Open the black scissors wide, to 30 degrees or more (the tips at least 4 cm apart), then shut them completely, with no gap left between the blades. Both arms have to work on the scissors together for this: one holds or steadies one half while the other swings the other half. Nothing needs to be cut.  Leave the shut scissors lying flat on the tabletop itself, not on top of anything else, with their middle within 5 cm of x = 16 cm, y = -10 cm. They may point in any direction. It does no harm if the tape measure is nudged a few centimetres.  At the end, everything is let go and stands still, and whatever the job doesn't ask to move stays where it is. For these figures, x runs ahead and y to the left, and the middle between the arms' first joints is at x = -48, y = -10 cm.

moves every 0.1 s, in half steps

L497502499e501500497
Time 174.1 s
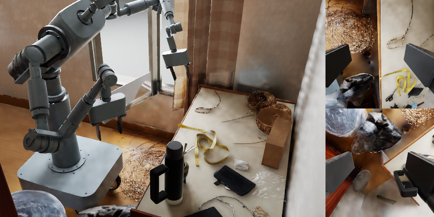C535 R450744554499600502587500550088e400727518 L537782740529595490589469466088e503678829

L494506489499502504500e507500491
L486512478499502509500e513498483
L474520469498504511500e520498474
L466524464497506516500e523498468
L459528457499506520500e527498458
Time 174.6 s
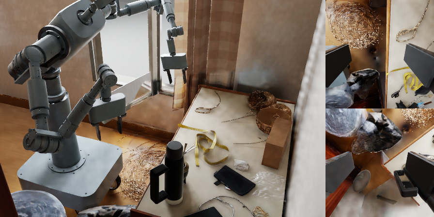C535 R450744554499600502587500550088e400726518 L530786735519597488591478464088e506678825

L454530449497504522500e531500450
L447530443496504525500e533500443
L443530438496504525500e534498436
L441528432497504527500e534500430
L441526426495502527500e533500422
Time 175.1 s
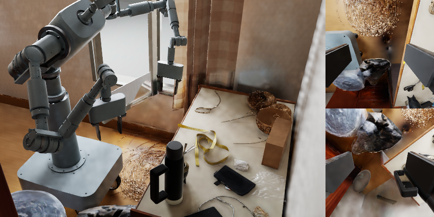C535 R450744554499600502587500550088e400726518 L513794717492598483592501461088e515678808

L444524420494500525500e531500416
L449524418496498525500e529500411
L453524411496496523500e525502406
L462524407494494519500e520502403
L467522403493492517500e515502401
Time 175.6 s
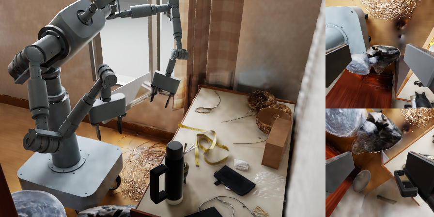C535 R450744554499600502587500550088e400726518 L500800693470593477591520465088e522679785

L477524402495488515500e510502399
L487528398495488510500e505504396
L494528396494488506500e500504394
L505528396495486504500e492504396
L512530398496486499500e489506398
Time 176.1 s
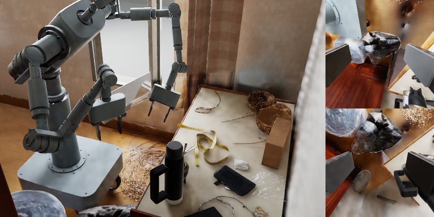C535 R450744554499600502587500550088e400726518 L498807665466588467593527476088e522680758

L518528396494484496500e482506402
L523526398494486494500e477504402
L530526400493486492500e472504406
L530522406494486489500e470506411
L536518411495486487500e466506419
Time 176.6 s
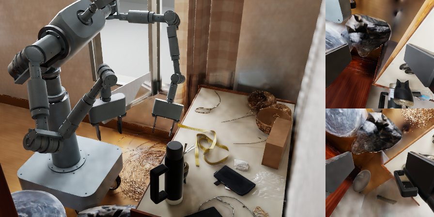C535 R450744554499600502587500550088e400726518 L506814639478587457598519489088e516681734

L534514413493488488500e466506423
L534508418493490486500e464506430
L530504423495488487500e464506436
L528500430495490487500e464504443
L524498438493492488500e467504450
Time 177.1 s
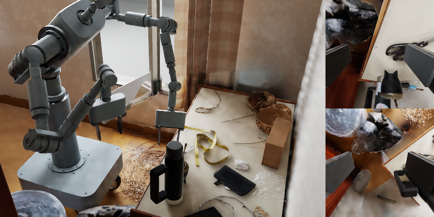C535 R450744554499600502587500550088e400726518 L514815619493586450600508500088e507683718

L519496446494494489500e470504458
L515496454497494491500e474504465
L512494464497496491500e479502471
L509494473498498494500e484500480
L505496483e490502489
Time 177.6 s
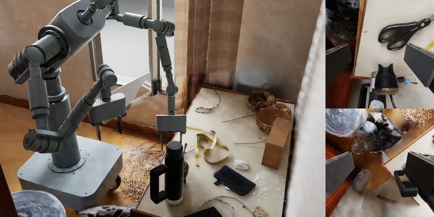C535 R450744554499600502587500550088e400726518 L518815610501585447600502504088e502684710

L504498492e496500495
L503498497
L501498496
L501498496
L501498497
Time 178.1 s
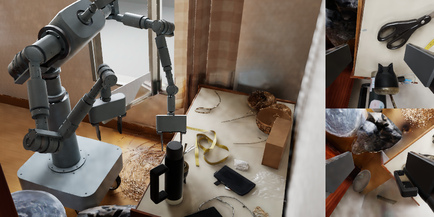C535 R450744554499600502587500550088e400726518 L518815609501585447600501504088e501684710

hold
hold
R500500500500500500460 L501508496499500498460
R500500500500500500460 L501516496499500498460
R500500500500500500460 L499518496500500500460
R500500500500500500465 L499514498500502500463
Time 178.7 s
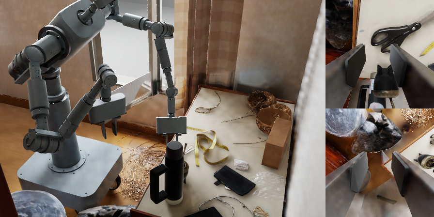C535 R450744554499600502587500550039e400726518 L519817608502585447600500504039e501687709

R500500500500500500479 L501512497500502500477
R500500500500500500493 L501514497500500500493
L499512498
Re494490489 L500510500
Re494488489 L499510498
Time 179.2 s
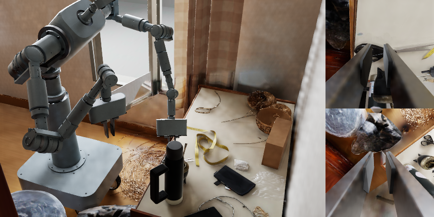C535 R450744554499600502586500550019e400726517 L519820608502585447600500504018e500690709

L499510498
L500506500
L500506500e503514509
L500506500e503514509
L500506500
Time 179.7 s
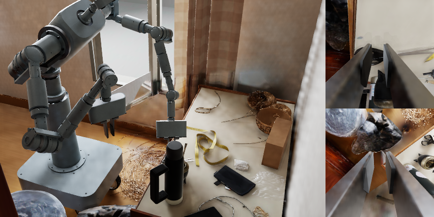C535 R450744554499600502586500550019e400725517 L519822608502585447600500503017e500693709

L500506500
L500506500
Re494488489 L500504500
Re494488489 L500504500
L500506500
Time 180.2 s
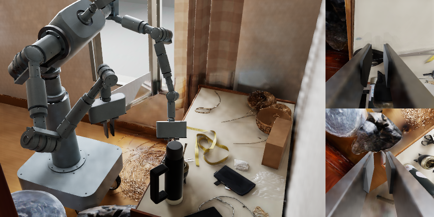C535 R450744554499600502586500550019e399724515 L519823608502585447600500503017e499695709

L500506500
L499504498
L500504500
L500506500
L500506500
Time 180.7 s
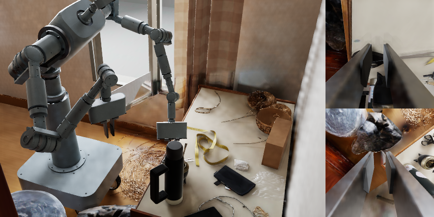C535 R450744554499600502586500550019e399724515 L519825608502585447600500503017e499696709

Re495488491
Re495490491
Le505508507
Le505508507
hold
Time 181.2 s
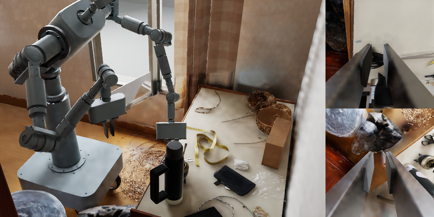C535 R450744554499600502586500550019e398723514 L518825607502585447600500503017e499697710

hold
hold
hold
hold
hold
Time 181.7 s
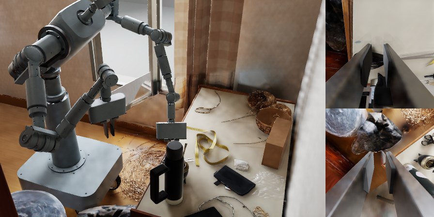C535 R450744554499600502586500550019e398723514 L519825608502585447600500503017e499697710

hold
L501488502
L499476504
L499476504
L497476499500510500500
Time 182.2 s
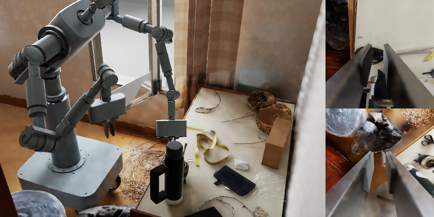C535 R450744554499600502586500550019e398723514 L518821608501585447600500501017e501693711

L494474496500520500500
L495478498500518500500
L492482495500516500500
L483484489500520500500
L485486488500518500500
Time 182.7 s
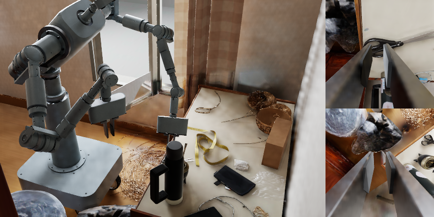C535 R450744554499600502586500550019e398723514 L516816607492585448599500485017e502692712

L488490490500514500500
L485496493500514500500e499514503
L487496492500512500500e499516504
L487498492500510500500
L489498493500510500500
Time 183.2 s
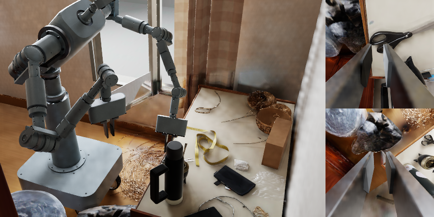C535 R450744554499600502586500550019e398723514 L512814605485585450596501472017e501695711

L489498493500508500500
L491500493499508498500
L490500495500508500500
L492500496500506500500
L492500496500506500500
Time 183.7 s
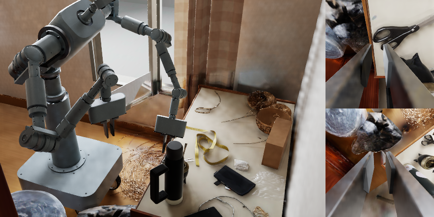C535 R450744554499600502586500550019e398723514 L510814603482585451594500466017e499697710

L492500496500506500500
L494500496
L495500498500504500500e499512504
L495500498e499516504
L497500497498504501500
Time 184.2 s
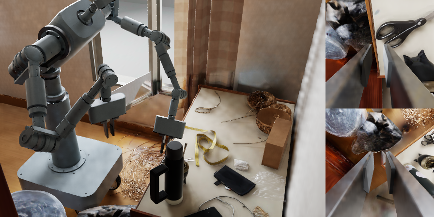C535 R450744554499600502586500550019e398723514 L508814602479585451592500461017e498699710

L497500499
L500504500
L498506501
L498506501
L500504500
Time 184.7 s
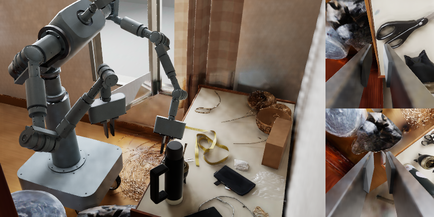C535 R450744554499600502586500550019e398723514 L508814602479585451592500461017e498701710

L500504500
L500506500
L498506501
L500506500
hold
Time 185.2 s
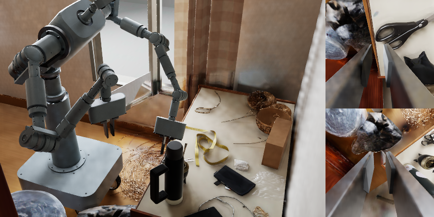C535 R450744554499600502586500550019e398723514 L508816602479585451592500461017e497702710

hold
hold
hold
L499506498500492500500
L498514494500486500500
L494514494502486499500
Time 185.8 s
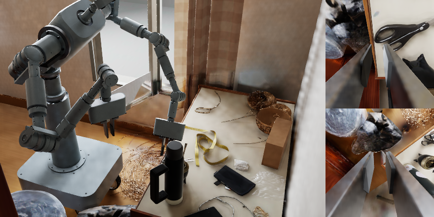C535 R450744554499600502586500550019e398723514 L508817602482585450594500466017e497702710

L496512495502488499500
L499510496500490500500
L497512497500490500500
L497512499500492500500
L499510498501492502500e499510504
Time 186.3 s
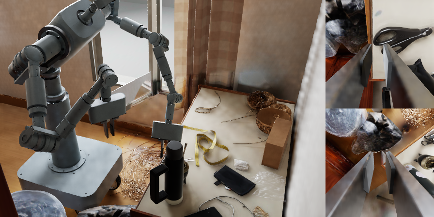C535 R450744554499600502586500550019e398723514 L508820600488585449597500476017e496702709

L499508498501492502500
L496510499500494500500
L499506498
L497506499
L499504498
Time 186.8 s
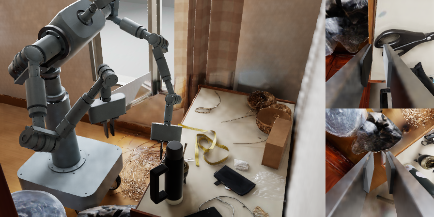C535 R450744554499600502586500550019e398723514 L507822600489585448598500480017e496703709

L500504500
L500506500500498500500
L500506500
L497504499
L497504499
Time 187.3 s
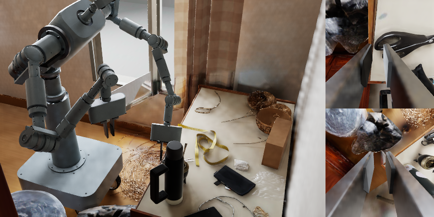C535 R450744554499600502586500550019e398723514 L507823600490585448598500481017e495705709

L500506500e500514506
L500506500e501514508
L497506499
L500504500
L500504500
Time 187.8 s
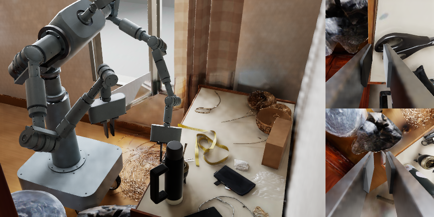C535 R450744554499600502586500550019e398723514 L507825599490585448598500481017e495707709

L500504500
hold
hold
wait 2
L498502501500498500495
L500500500500498500495
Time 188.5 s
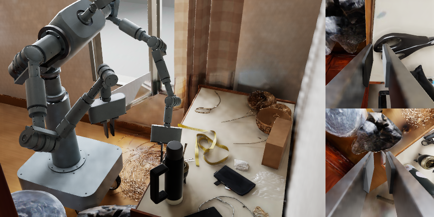C535 R450744554499600502586500550019e398723514 L508825599490585448598500482014e494707709

L500500500500500500494
L500500500500500500494
L500500500500500500495
L500500500500500500495
L502500499500500500495
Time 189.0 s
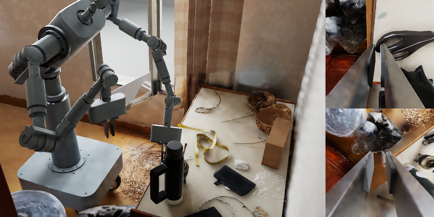C535 R450744554499600502586500550019e398723514 L507825599490585448598500481007e494707709

L500500500500500500495
L500500500500500500495
L500500500500500500506
hold
hold
hold
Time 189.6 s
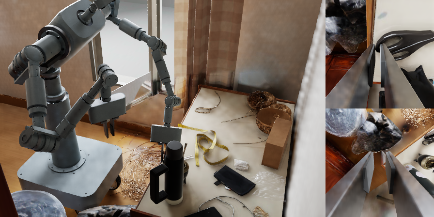C535 R450744554499600502586500550019e398723514 L507825599490585448598500481007e495707709

L500490506
L500480513
L503480509
L504484516
L506486521
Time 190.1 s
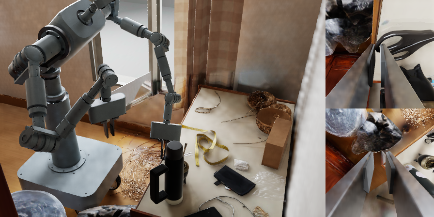C535 R450744554499600502586500550019e398723514 L507822603490585448598500481007e499702712

L506488517
L509490518
L509490524500498500500
L507492521
L509494520
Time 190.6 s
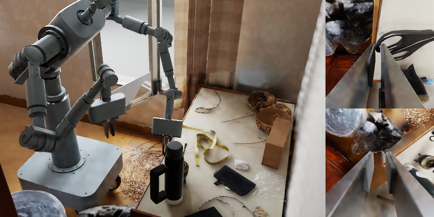C535 R450744554499600502586500550019e398723514 L509819608490585448598500482007e504697716

L510494522
L509494520
L509494520
L510494522
L509496520
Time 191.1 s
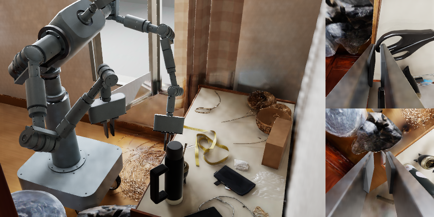C535 R450744554499600502586500550019e398723514 L511818614490585448598501482007e508694721

L507496519
L509496518
L508498516500498500500
L505498513
L507498512e509502518
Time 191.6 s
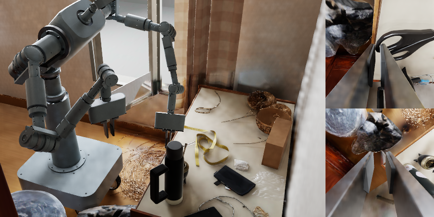C535 R450744554499600502586500550019e398723514 L513817618491585448598500483007e510693725

L507498512e509504518
L506498511
L506498511
L503498509
L503498508
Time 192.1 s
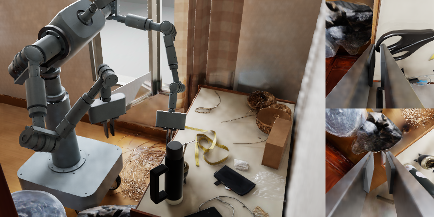C535 R450744554499600502586500550019e398723514 L514817621491585448599501483007e512693728

L502498506
L504500505
L504500505
L502498506
L502498506
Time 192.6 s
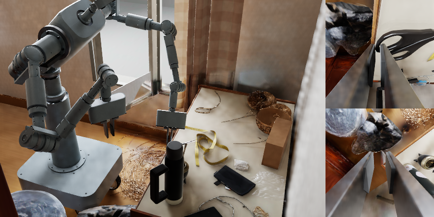C535 R450744554499600502586500550019e398723514 L515817623491585448599501483007e512693729

L503500503
L503500503
L501498504
L501498504
L501500504
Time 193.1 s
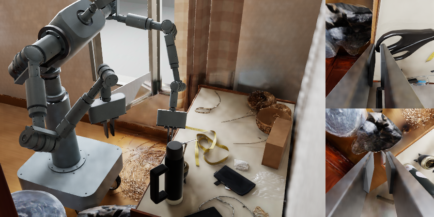C535 R450744554499600502586500550019e398723514 L515817624491585448599501483007e513692731

L501500504
L501498504
L501498504
L504500505
L502500506
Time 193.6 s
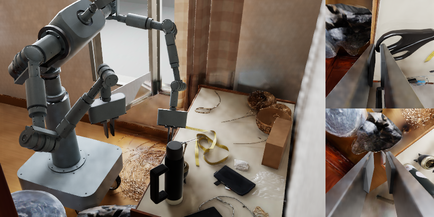C535 R450744554499600502586500550019e398723514 L516817625491585448599501483007e513692731

L501498502
hold
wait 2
R503502503e500500500
R515506512504504499500e503502501
R527514522508510497500e504504505
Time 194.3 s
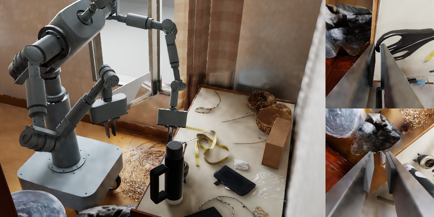C535 R452745556500600504588498548019e398723515 L516817625491585448599501483007e514692732

R538522533511514496500e505506507
R551528546513516495500e507506508
R560532555515520495500e510506511
R567538561517526494500e510508511
R571544566519528495500e509510514
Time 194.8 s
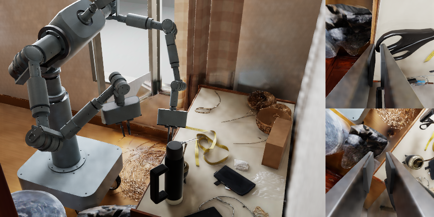C535 R468754570508598518595487527019e401724517 L516817625491585448599500483007e514692732

R577548572522532496500e512510515
R578552576522534496500e514510514
R580556575523536498500e514510516
R581562577525538497500e515510518
R580564573523538498500e514510516
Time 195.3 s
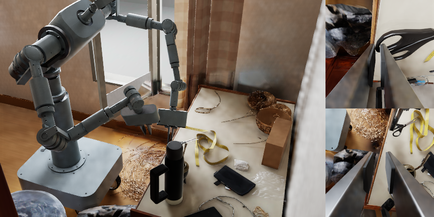C535 R491769590522592534598481489019e404727521 L516817625491585448599500483007e514692732

R576566568523540500500e517508517
R574568565523540500500e517506517
R569568560522538501500e517506517
R563568552519536500500e517506517
R558566547518534498500e514506516
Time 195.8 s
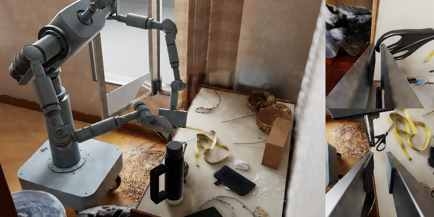C535 R511787606537583541585487450019e409729526 L516817625491585448599500483007e514692732

R551564541519534500500e514504514
R542562534519530500500e514502514
R537558527516526498500e513502512
R532550523514524497500e513502512
R526542518514522497500e510502511
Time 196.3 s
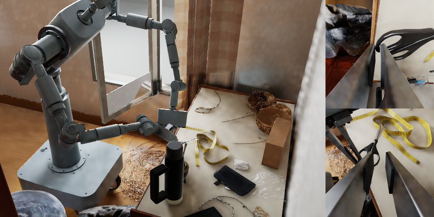C535 R523802614551575542568496426019e412730529 L516817625491585448599500483007e514692732

R522536513511518496500e510502509
R517530511509514497500e509500507
R512522509508510499500e506500506
R508516505506506498500e504502505
R503510503e503500501
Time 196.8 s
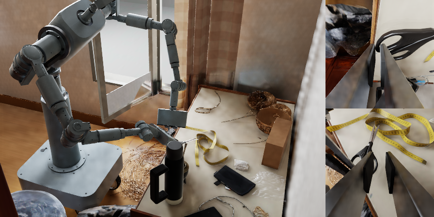C535 R527808616558570542559499420019e414730531 L516817625491585448599500483007e514692732

R500504500e501500502
hold
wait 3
R502506506
R506512511500498500500
R507512512
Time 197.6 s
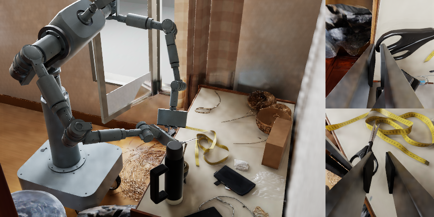C535 R528810617557570542560499420019e415730533 L516817625491585448599500483007e514692732

R506510511500498500500
R503510508500496500500
R502512506
R504510505
R502510506500498500500
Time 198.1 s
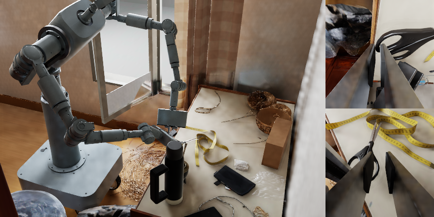C535 R529812619557570544562499421019e416732535 L516817625491585448599500483007e514692732

R502508506
R502508506501498502500
R503506503
R503504501
R501506502
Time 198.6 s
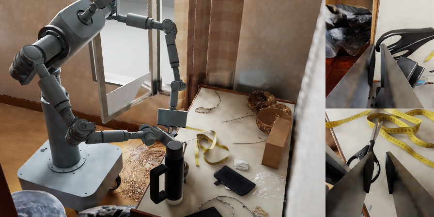C535 R529814620556570545563500422019e417733537 L516817625491585448599500483007e514692732

R501506502
R501504502
R501504502
R501504502
R501504502
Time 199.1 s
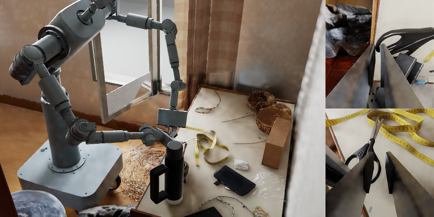C535 R530815620555570545563500422019e417733537 L516817625491585448599500483007e514692732

R503504501
R503506501
R501506502
R501504502
R501504502
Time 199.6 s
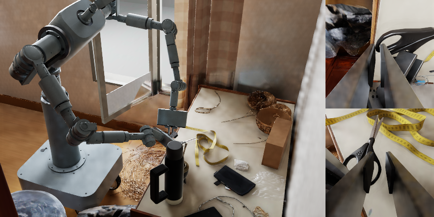C535 R530817621555570545563500422019e418734538 L516817625491585448599500483007e514692732

R501504502
R500502500
R500502500
hold
hold
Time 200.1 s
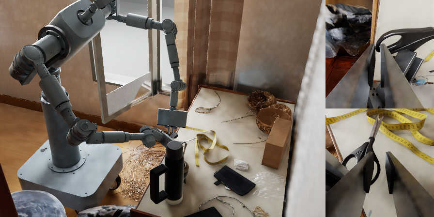C535 R530817621555570545563500422019e418734539 L516817625491585448599500483007e514692732

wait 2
R500500500499498498495
R500500500499498498495
R500500500500500500493
R500500500500500500494
R502500499500500500495
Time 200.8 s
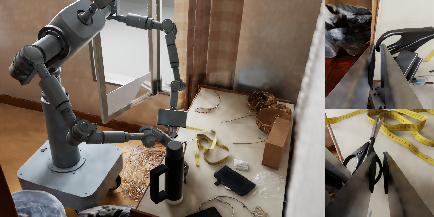C535 R530817621555570545563500423009e418734539 L516817625491585448599500483007e514692732

R500500500500500500495
R500500500500500500495
R500500500500500500495
R500498500500500500495
R500500500500500500495
R500500500500500500506 L499502509500510500500
L497500516500520500500
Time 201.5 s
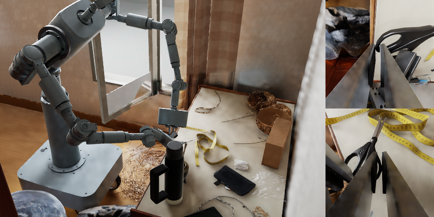C535 R530817621555570545563500423006e418734539 L517817626490585449598499479007e514693733

L498500513500520500500
L502500512498518501500
L502500512498518501500
L500502511500516500500
L502502510499512498500
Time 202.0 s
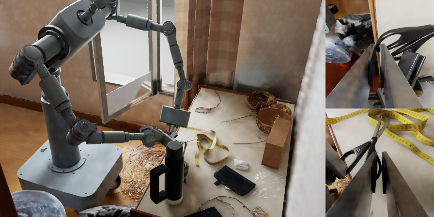C535 R530817622555570545563500422007e418734539 L516817630480585451592500462006e514697736

L503500509499512498500
L501500508500512500500
L502500506500512500500
L502500506500510500500
L502500506500508500500
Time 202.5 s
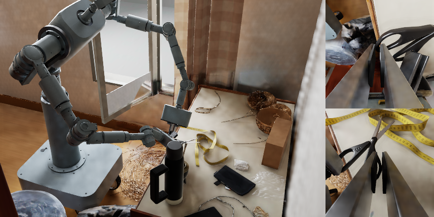C535 R530817622555570545563500423007e418734539 L516817632474585454587500451006e514699737

L500502506500508500500
L501502504
L501500504500506500500
L501500504500508500500
L503500503500506500500
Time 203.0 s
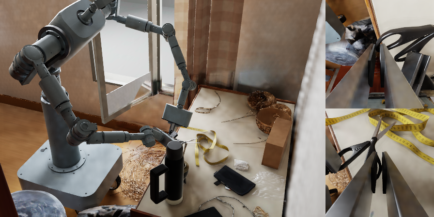C535 R530817622555570545563500423007e418734539 L516817633471585455584500446006e514701737

L502500506500506500500
L502500506500506500500
L501500504500506500500
L501502504500506500500
L501502504500506500500
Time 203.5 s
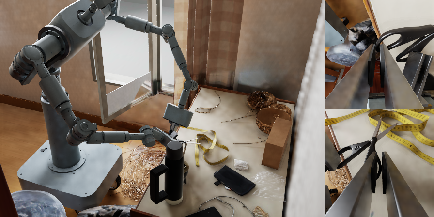C535 R530817622555570545563500423007e418734539 L516817635468585457581500441006e513702737

L501500504500506500500
L501500504500506500500
hold
hold
hold
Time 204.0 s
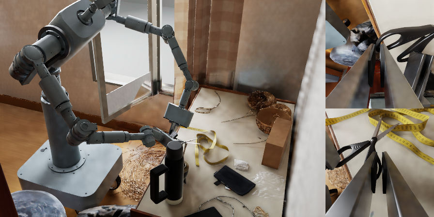C535 R530817622555570545563500423007e418734539 L516817635467585458579500438006e513703736

hold
L501500502500504500500
L501500504500506500500
L502500506499506498500
L502500506500508500500
L502500506500508500500
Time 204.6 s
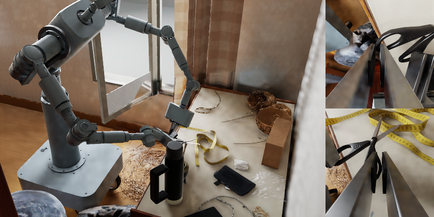C535 R530817622555570545563500423007e418734539 L516817636465585460575500434006e512703735

L501500504500506500500
L502500506500508500500
L501500504500508500500
hold
hold
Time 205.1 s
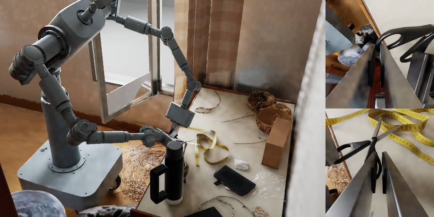C535 R530817622555570545563500422007e418734539 L517817637463585462572500431006e511704734

hold
hold
hold
L498500490500486500500
L495500481500472500500
L495498481500470500500
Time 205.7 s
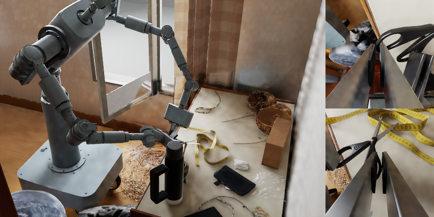C535 R530817621555570545563500423007e418734539 L516817635467585458579500439006e513703736

L498498482500472500500
L498498490500484500500
L498500490500486500500
L501500485500478500500
L498500488500480500500
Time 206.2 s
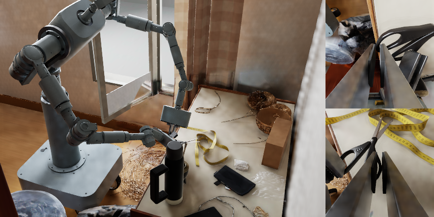C535 R530817622555570545564500423007e418734539 L516817630477585452590500457006e514699737

L498500490500484500500
L502500489500484500500
L500500489501484502500
L498500490501486502500
L501500491500488500500
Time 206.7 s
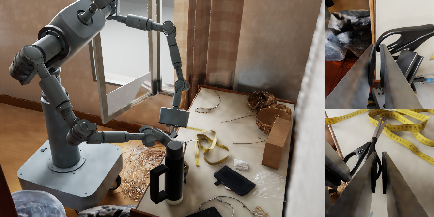C535 R530817622555570545564500423007e418734539 L516817627485585449596500472006e514696735

L502500493500488500500
L500500494500490500500
L501500496502490499500
L501500496502490499500
L502498493500492500500
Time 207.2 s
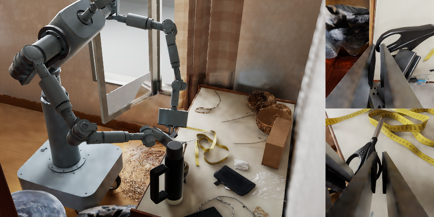C535 R530817622555570545563500423007e418734539 L517817626490585448598500482006e514693733

L501500496
L501502497500494500500
L501500496500492500500
L501500496501494502500
L503500497500494500500
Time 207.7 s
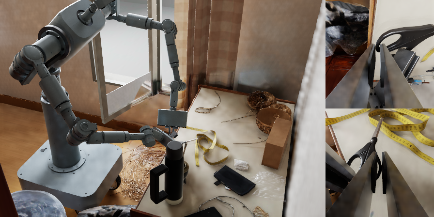C535 R530817622555570545563500423007e418734539 L517817624493585447599500487006e513692731

L503500497500494500500
L501500496500494500500
L502500495500492500500
L501500497501492502500
L501500496501492502500
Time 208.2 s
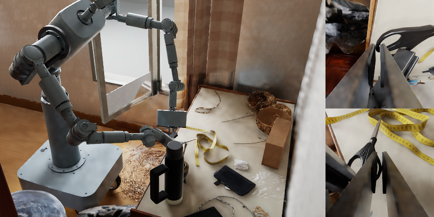C535 R530817622555570545564499423007e418734539 L517817624496585447600500492006e513690729

L501500496
hold
hold
hold
hold
R500500500500500500514
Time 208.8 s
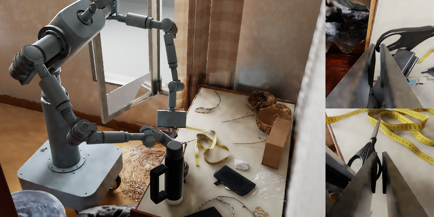C535 R530817621555570545564499423007e418734539 L517817623497585447600500494006e512690728

R502500499500500500511
hold
hold
hold
hold
R499496503
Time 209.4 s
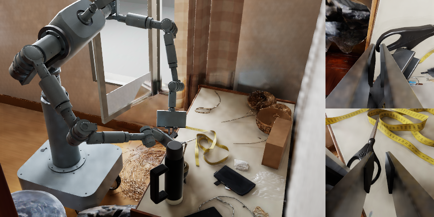C535 R530817621555570545563500422018e418734539 L517817623496585448600501495006e512690728

R497494503
R495486498
R492478495
R494482494
R492484490
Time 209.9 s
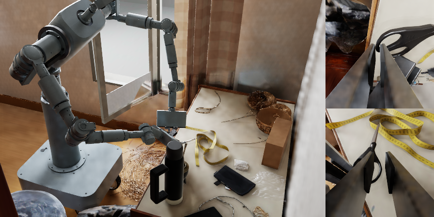C535 R529813621556570545563500422018e417732536 L517817623496585448600501495006e512690728

R487480488
R487482488
R487484488
R487482488
R489482487
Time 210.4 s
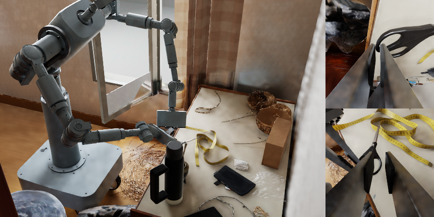C535 R525808618556570545563500422018e414729531 L517817623496585448600501495006e512690728

R495492493
hold
hold
hold
R489476481e487486477
R462428442e457454433
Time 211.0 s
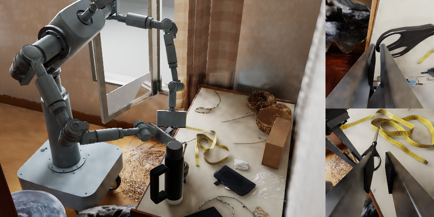C535 R522803614555570545564500423018e412727527 L517817623496585448600501495006e512690728

R437394419e432428407
R444412429e439436424
R477464466e472472470
R497494491
hold
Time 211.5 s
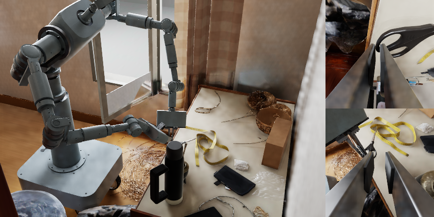C535 R514789603556570545563499422018e402717514 L517817623496585448600501495006e512690728

hold
hold
R500500500500500500540 L507500491500484500500
R500500500500500500540 L512502481500470500500
R500500500500500500540 L503502486500484500500
R500500500500500500533 L504502488500486500500
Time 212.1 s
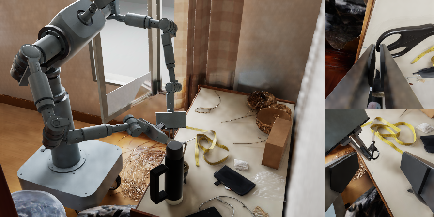C535 R514789603556570545563499422077e402717514 L520817620505585447599501510006e509687722

R500500500500500500517 L510504486500478500500
L505504492502486499500
L503502490500488500500
L507506489500484500500
L505506492500488500500
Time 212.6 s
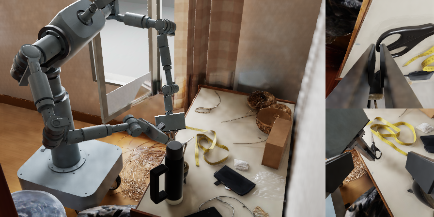C535 R514789603556570545563499422088e402717514 L521819617512585449597501525006e505684714

L504506494499492498500
L504508494500490500500
L504510494502490499500
L504508494500494500500
L501508497500496500500
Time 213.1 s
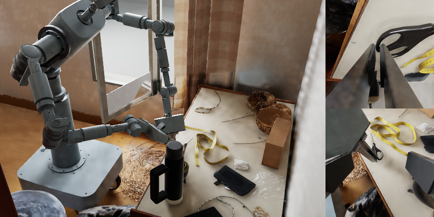C535 R514789603556570545563499422088e402717514 L522821616517585450595500532006e501684709

L502508499
L502508499500496500500
L501506497
L499506498
L500506500
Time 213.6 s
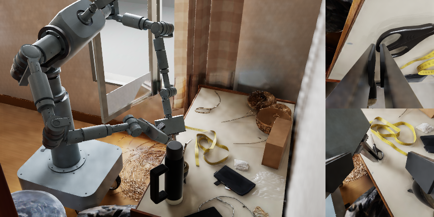C535 R514789603556570545563499422088e402717514 L523822616518585450594500535006e500686708

L500506500
L500506500500498500500
L500506500
L500506500
L500504500
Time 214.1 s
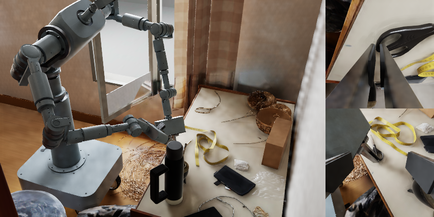C535 R514789603556570545563499422088e402717514 L523824616519585451594500535006e499687708

L500504500
L500504500
L502502499500496500500
L503502497501492502500
L503500497501492502500
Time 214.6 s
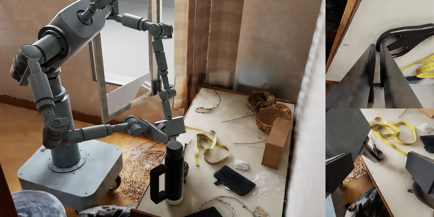C535 R514789603556570545563499422088e402717514 L524824615520585451592500539006e498687706

L503500497500494500500
hold
hold
hold
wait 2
L500500500500498500514
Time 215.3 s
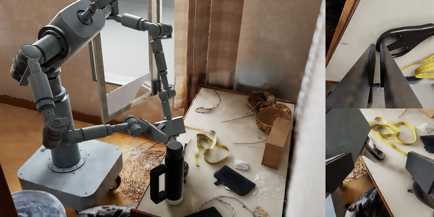C535 R514789603556570545563499422088e402717514 L524824615521585452591500541011e497687705

L500500500500498500510
hold
hold
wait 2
L504498501
L508498504
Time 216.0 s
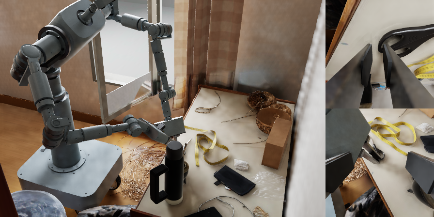C535 R514789603556570545563499422088e402717514 L524825615521585452591500541017e497687704

L508498504
L505498502
L505496502
L505492502
L501484504
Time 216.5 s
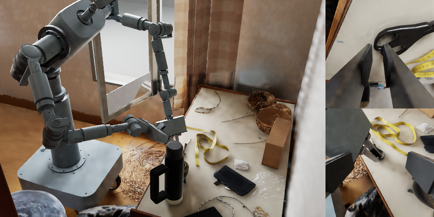C535 R514789603556570545563499422088e402717514 L526823616522585452591500542017e498686705

L498476507
L499480504
L498480507
L496478512
L496476512
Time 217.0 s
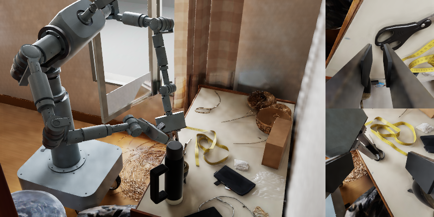C535 R514789603556570545563499422088e402717514 L525818618521585452591500541017e499679706

L497478510
L497478510
L496476512
L496476512
L497480510
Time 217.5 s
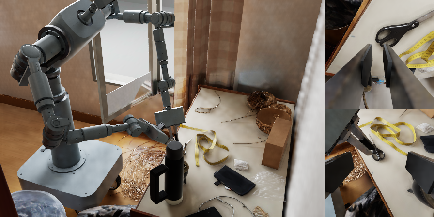C535 R514789603556570545563499422088e402717514 L524812621521585452591500541017e500672708

L499490504
hold
hold
hold
L497492503500500500540
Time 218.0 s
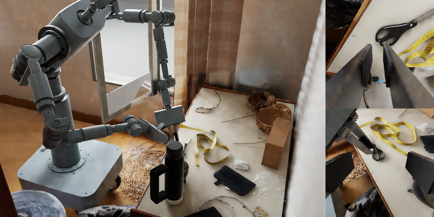C535 R514789603556570545563499422088e402717514 L523811622521585452591500541025e500670708

L496482508500500500540
L497478510500500500540
L496478508500500500534
L497478510500500500518
L497478510
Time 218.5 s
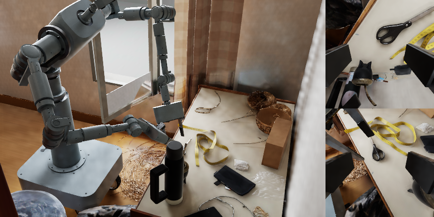C535 R514789603556570545563499422088e402717514 L522806624521585452591500541088e501665710

L499488504
hold
hold
hold
hold
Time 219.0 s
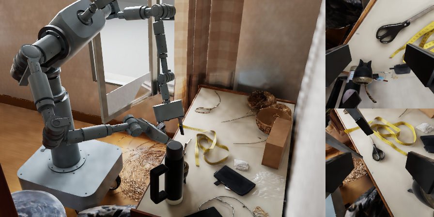C535 R514789603556570545563499422088e402717514 L522804624521585452591500541088e501663710

hold
hold
hold
hold
hold
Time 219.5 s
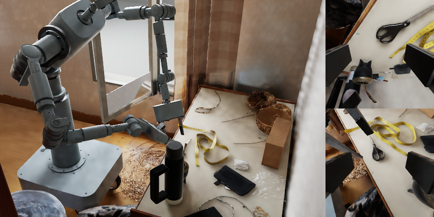C535 R514789603556570545563499422088e402717514 L522804624521585452591500541088e501663710

hold
hold
hold
hold
hold
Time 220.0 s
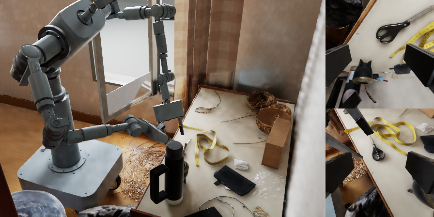C535 R514789603556570545563499422088e402717514 L522804624521585452591500541088e501663710

done
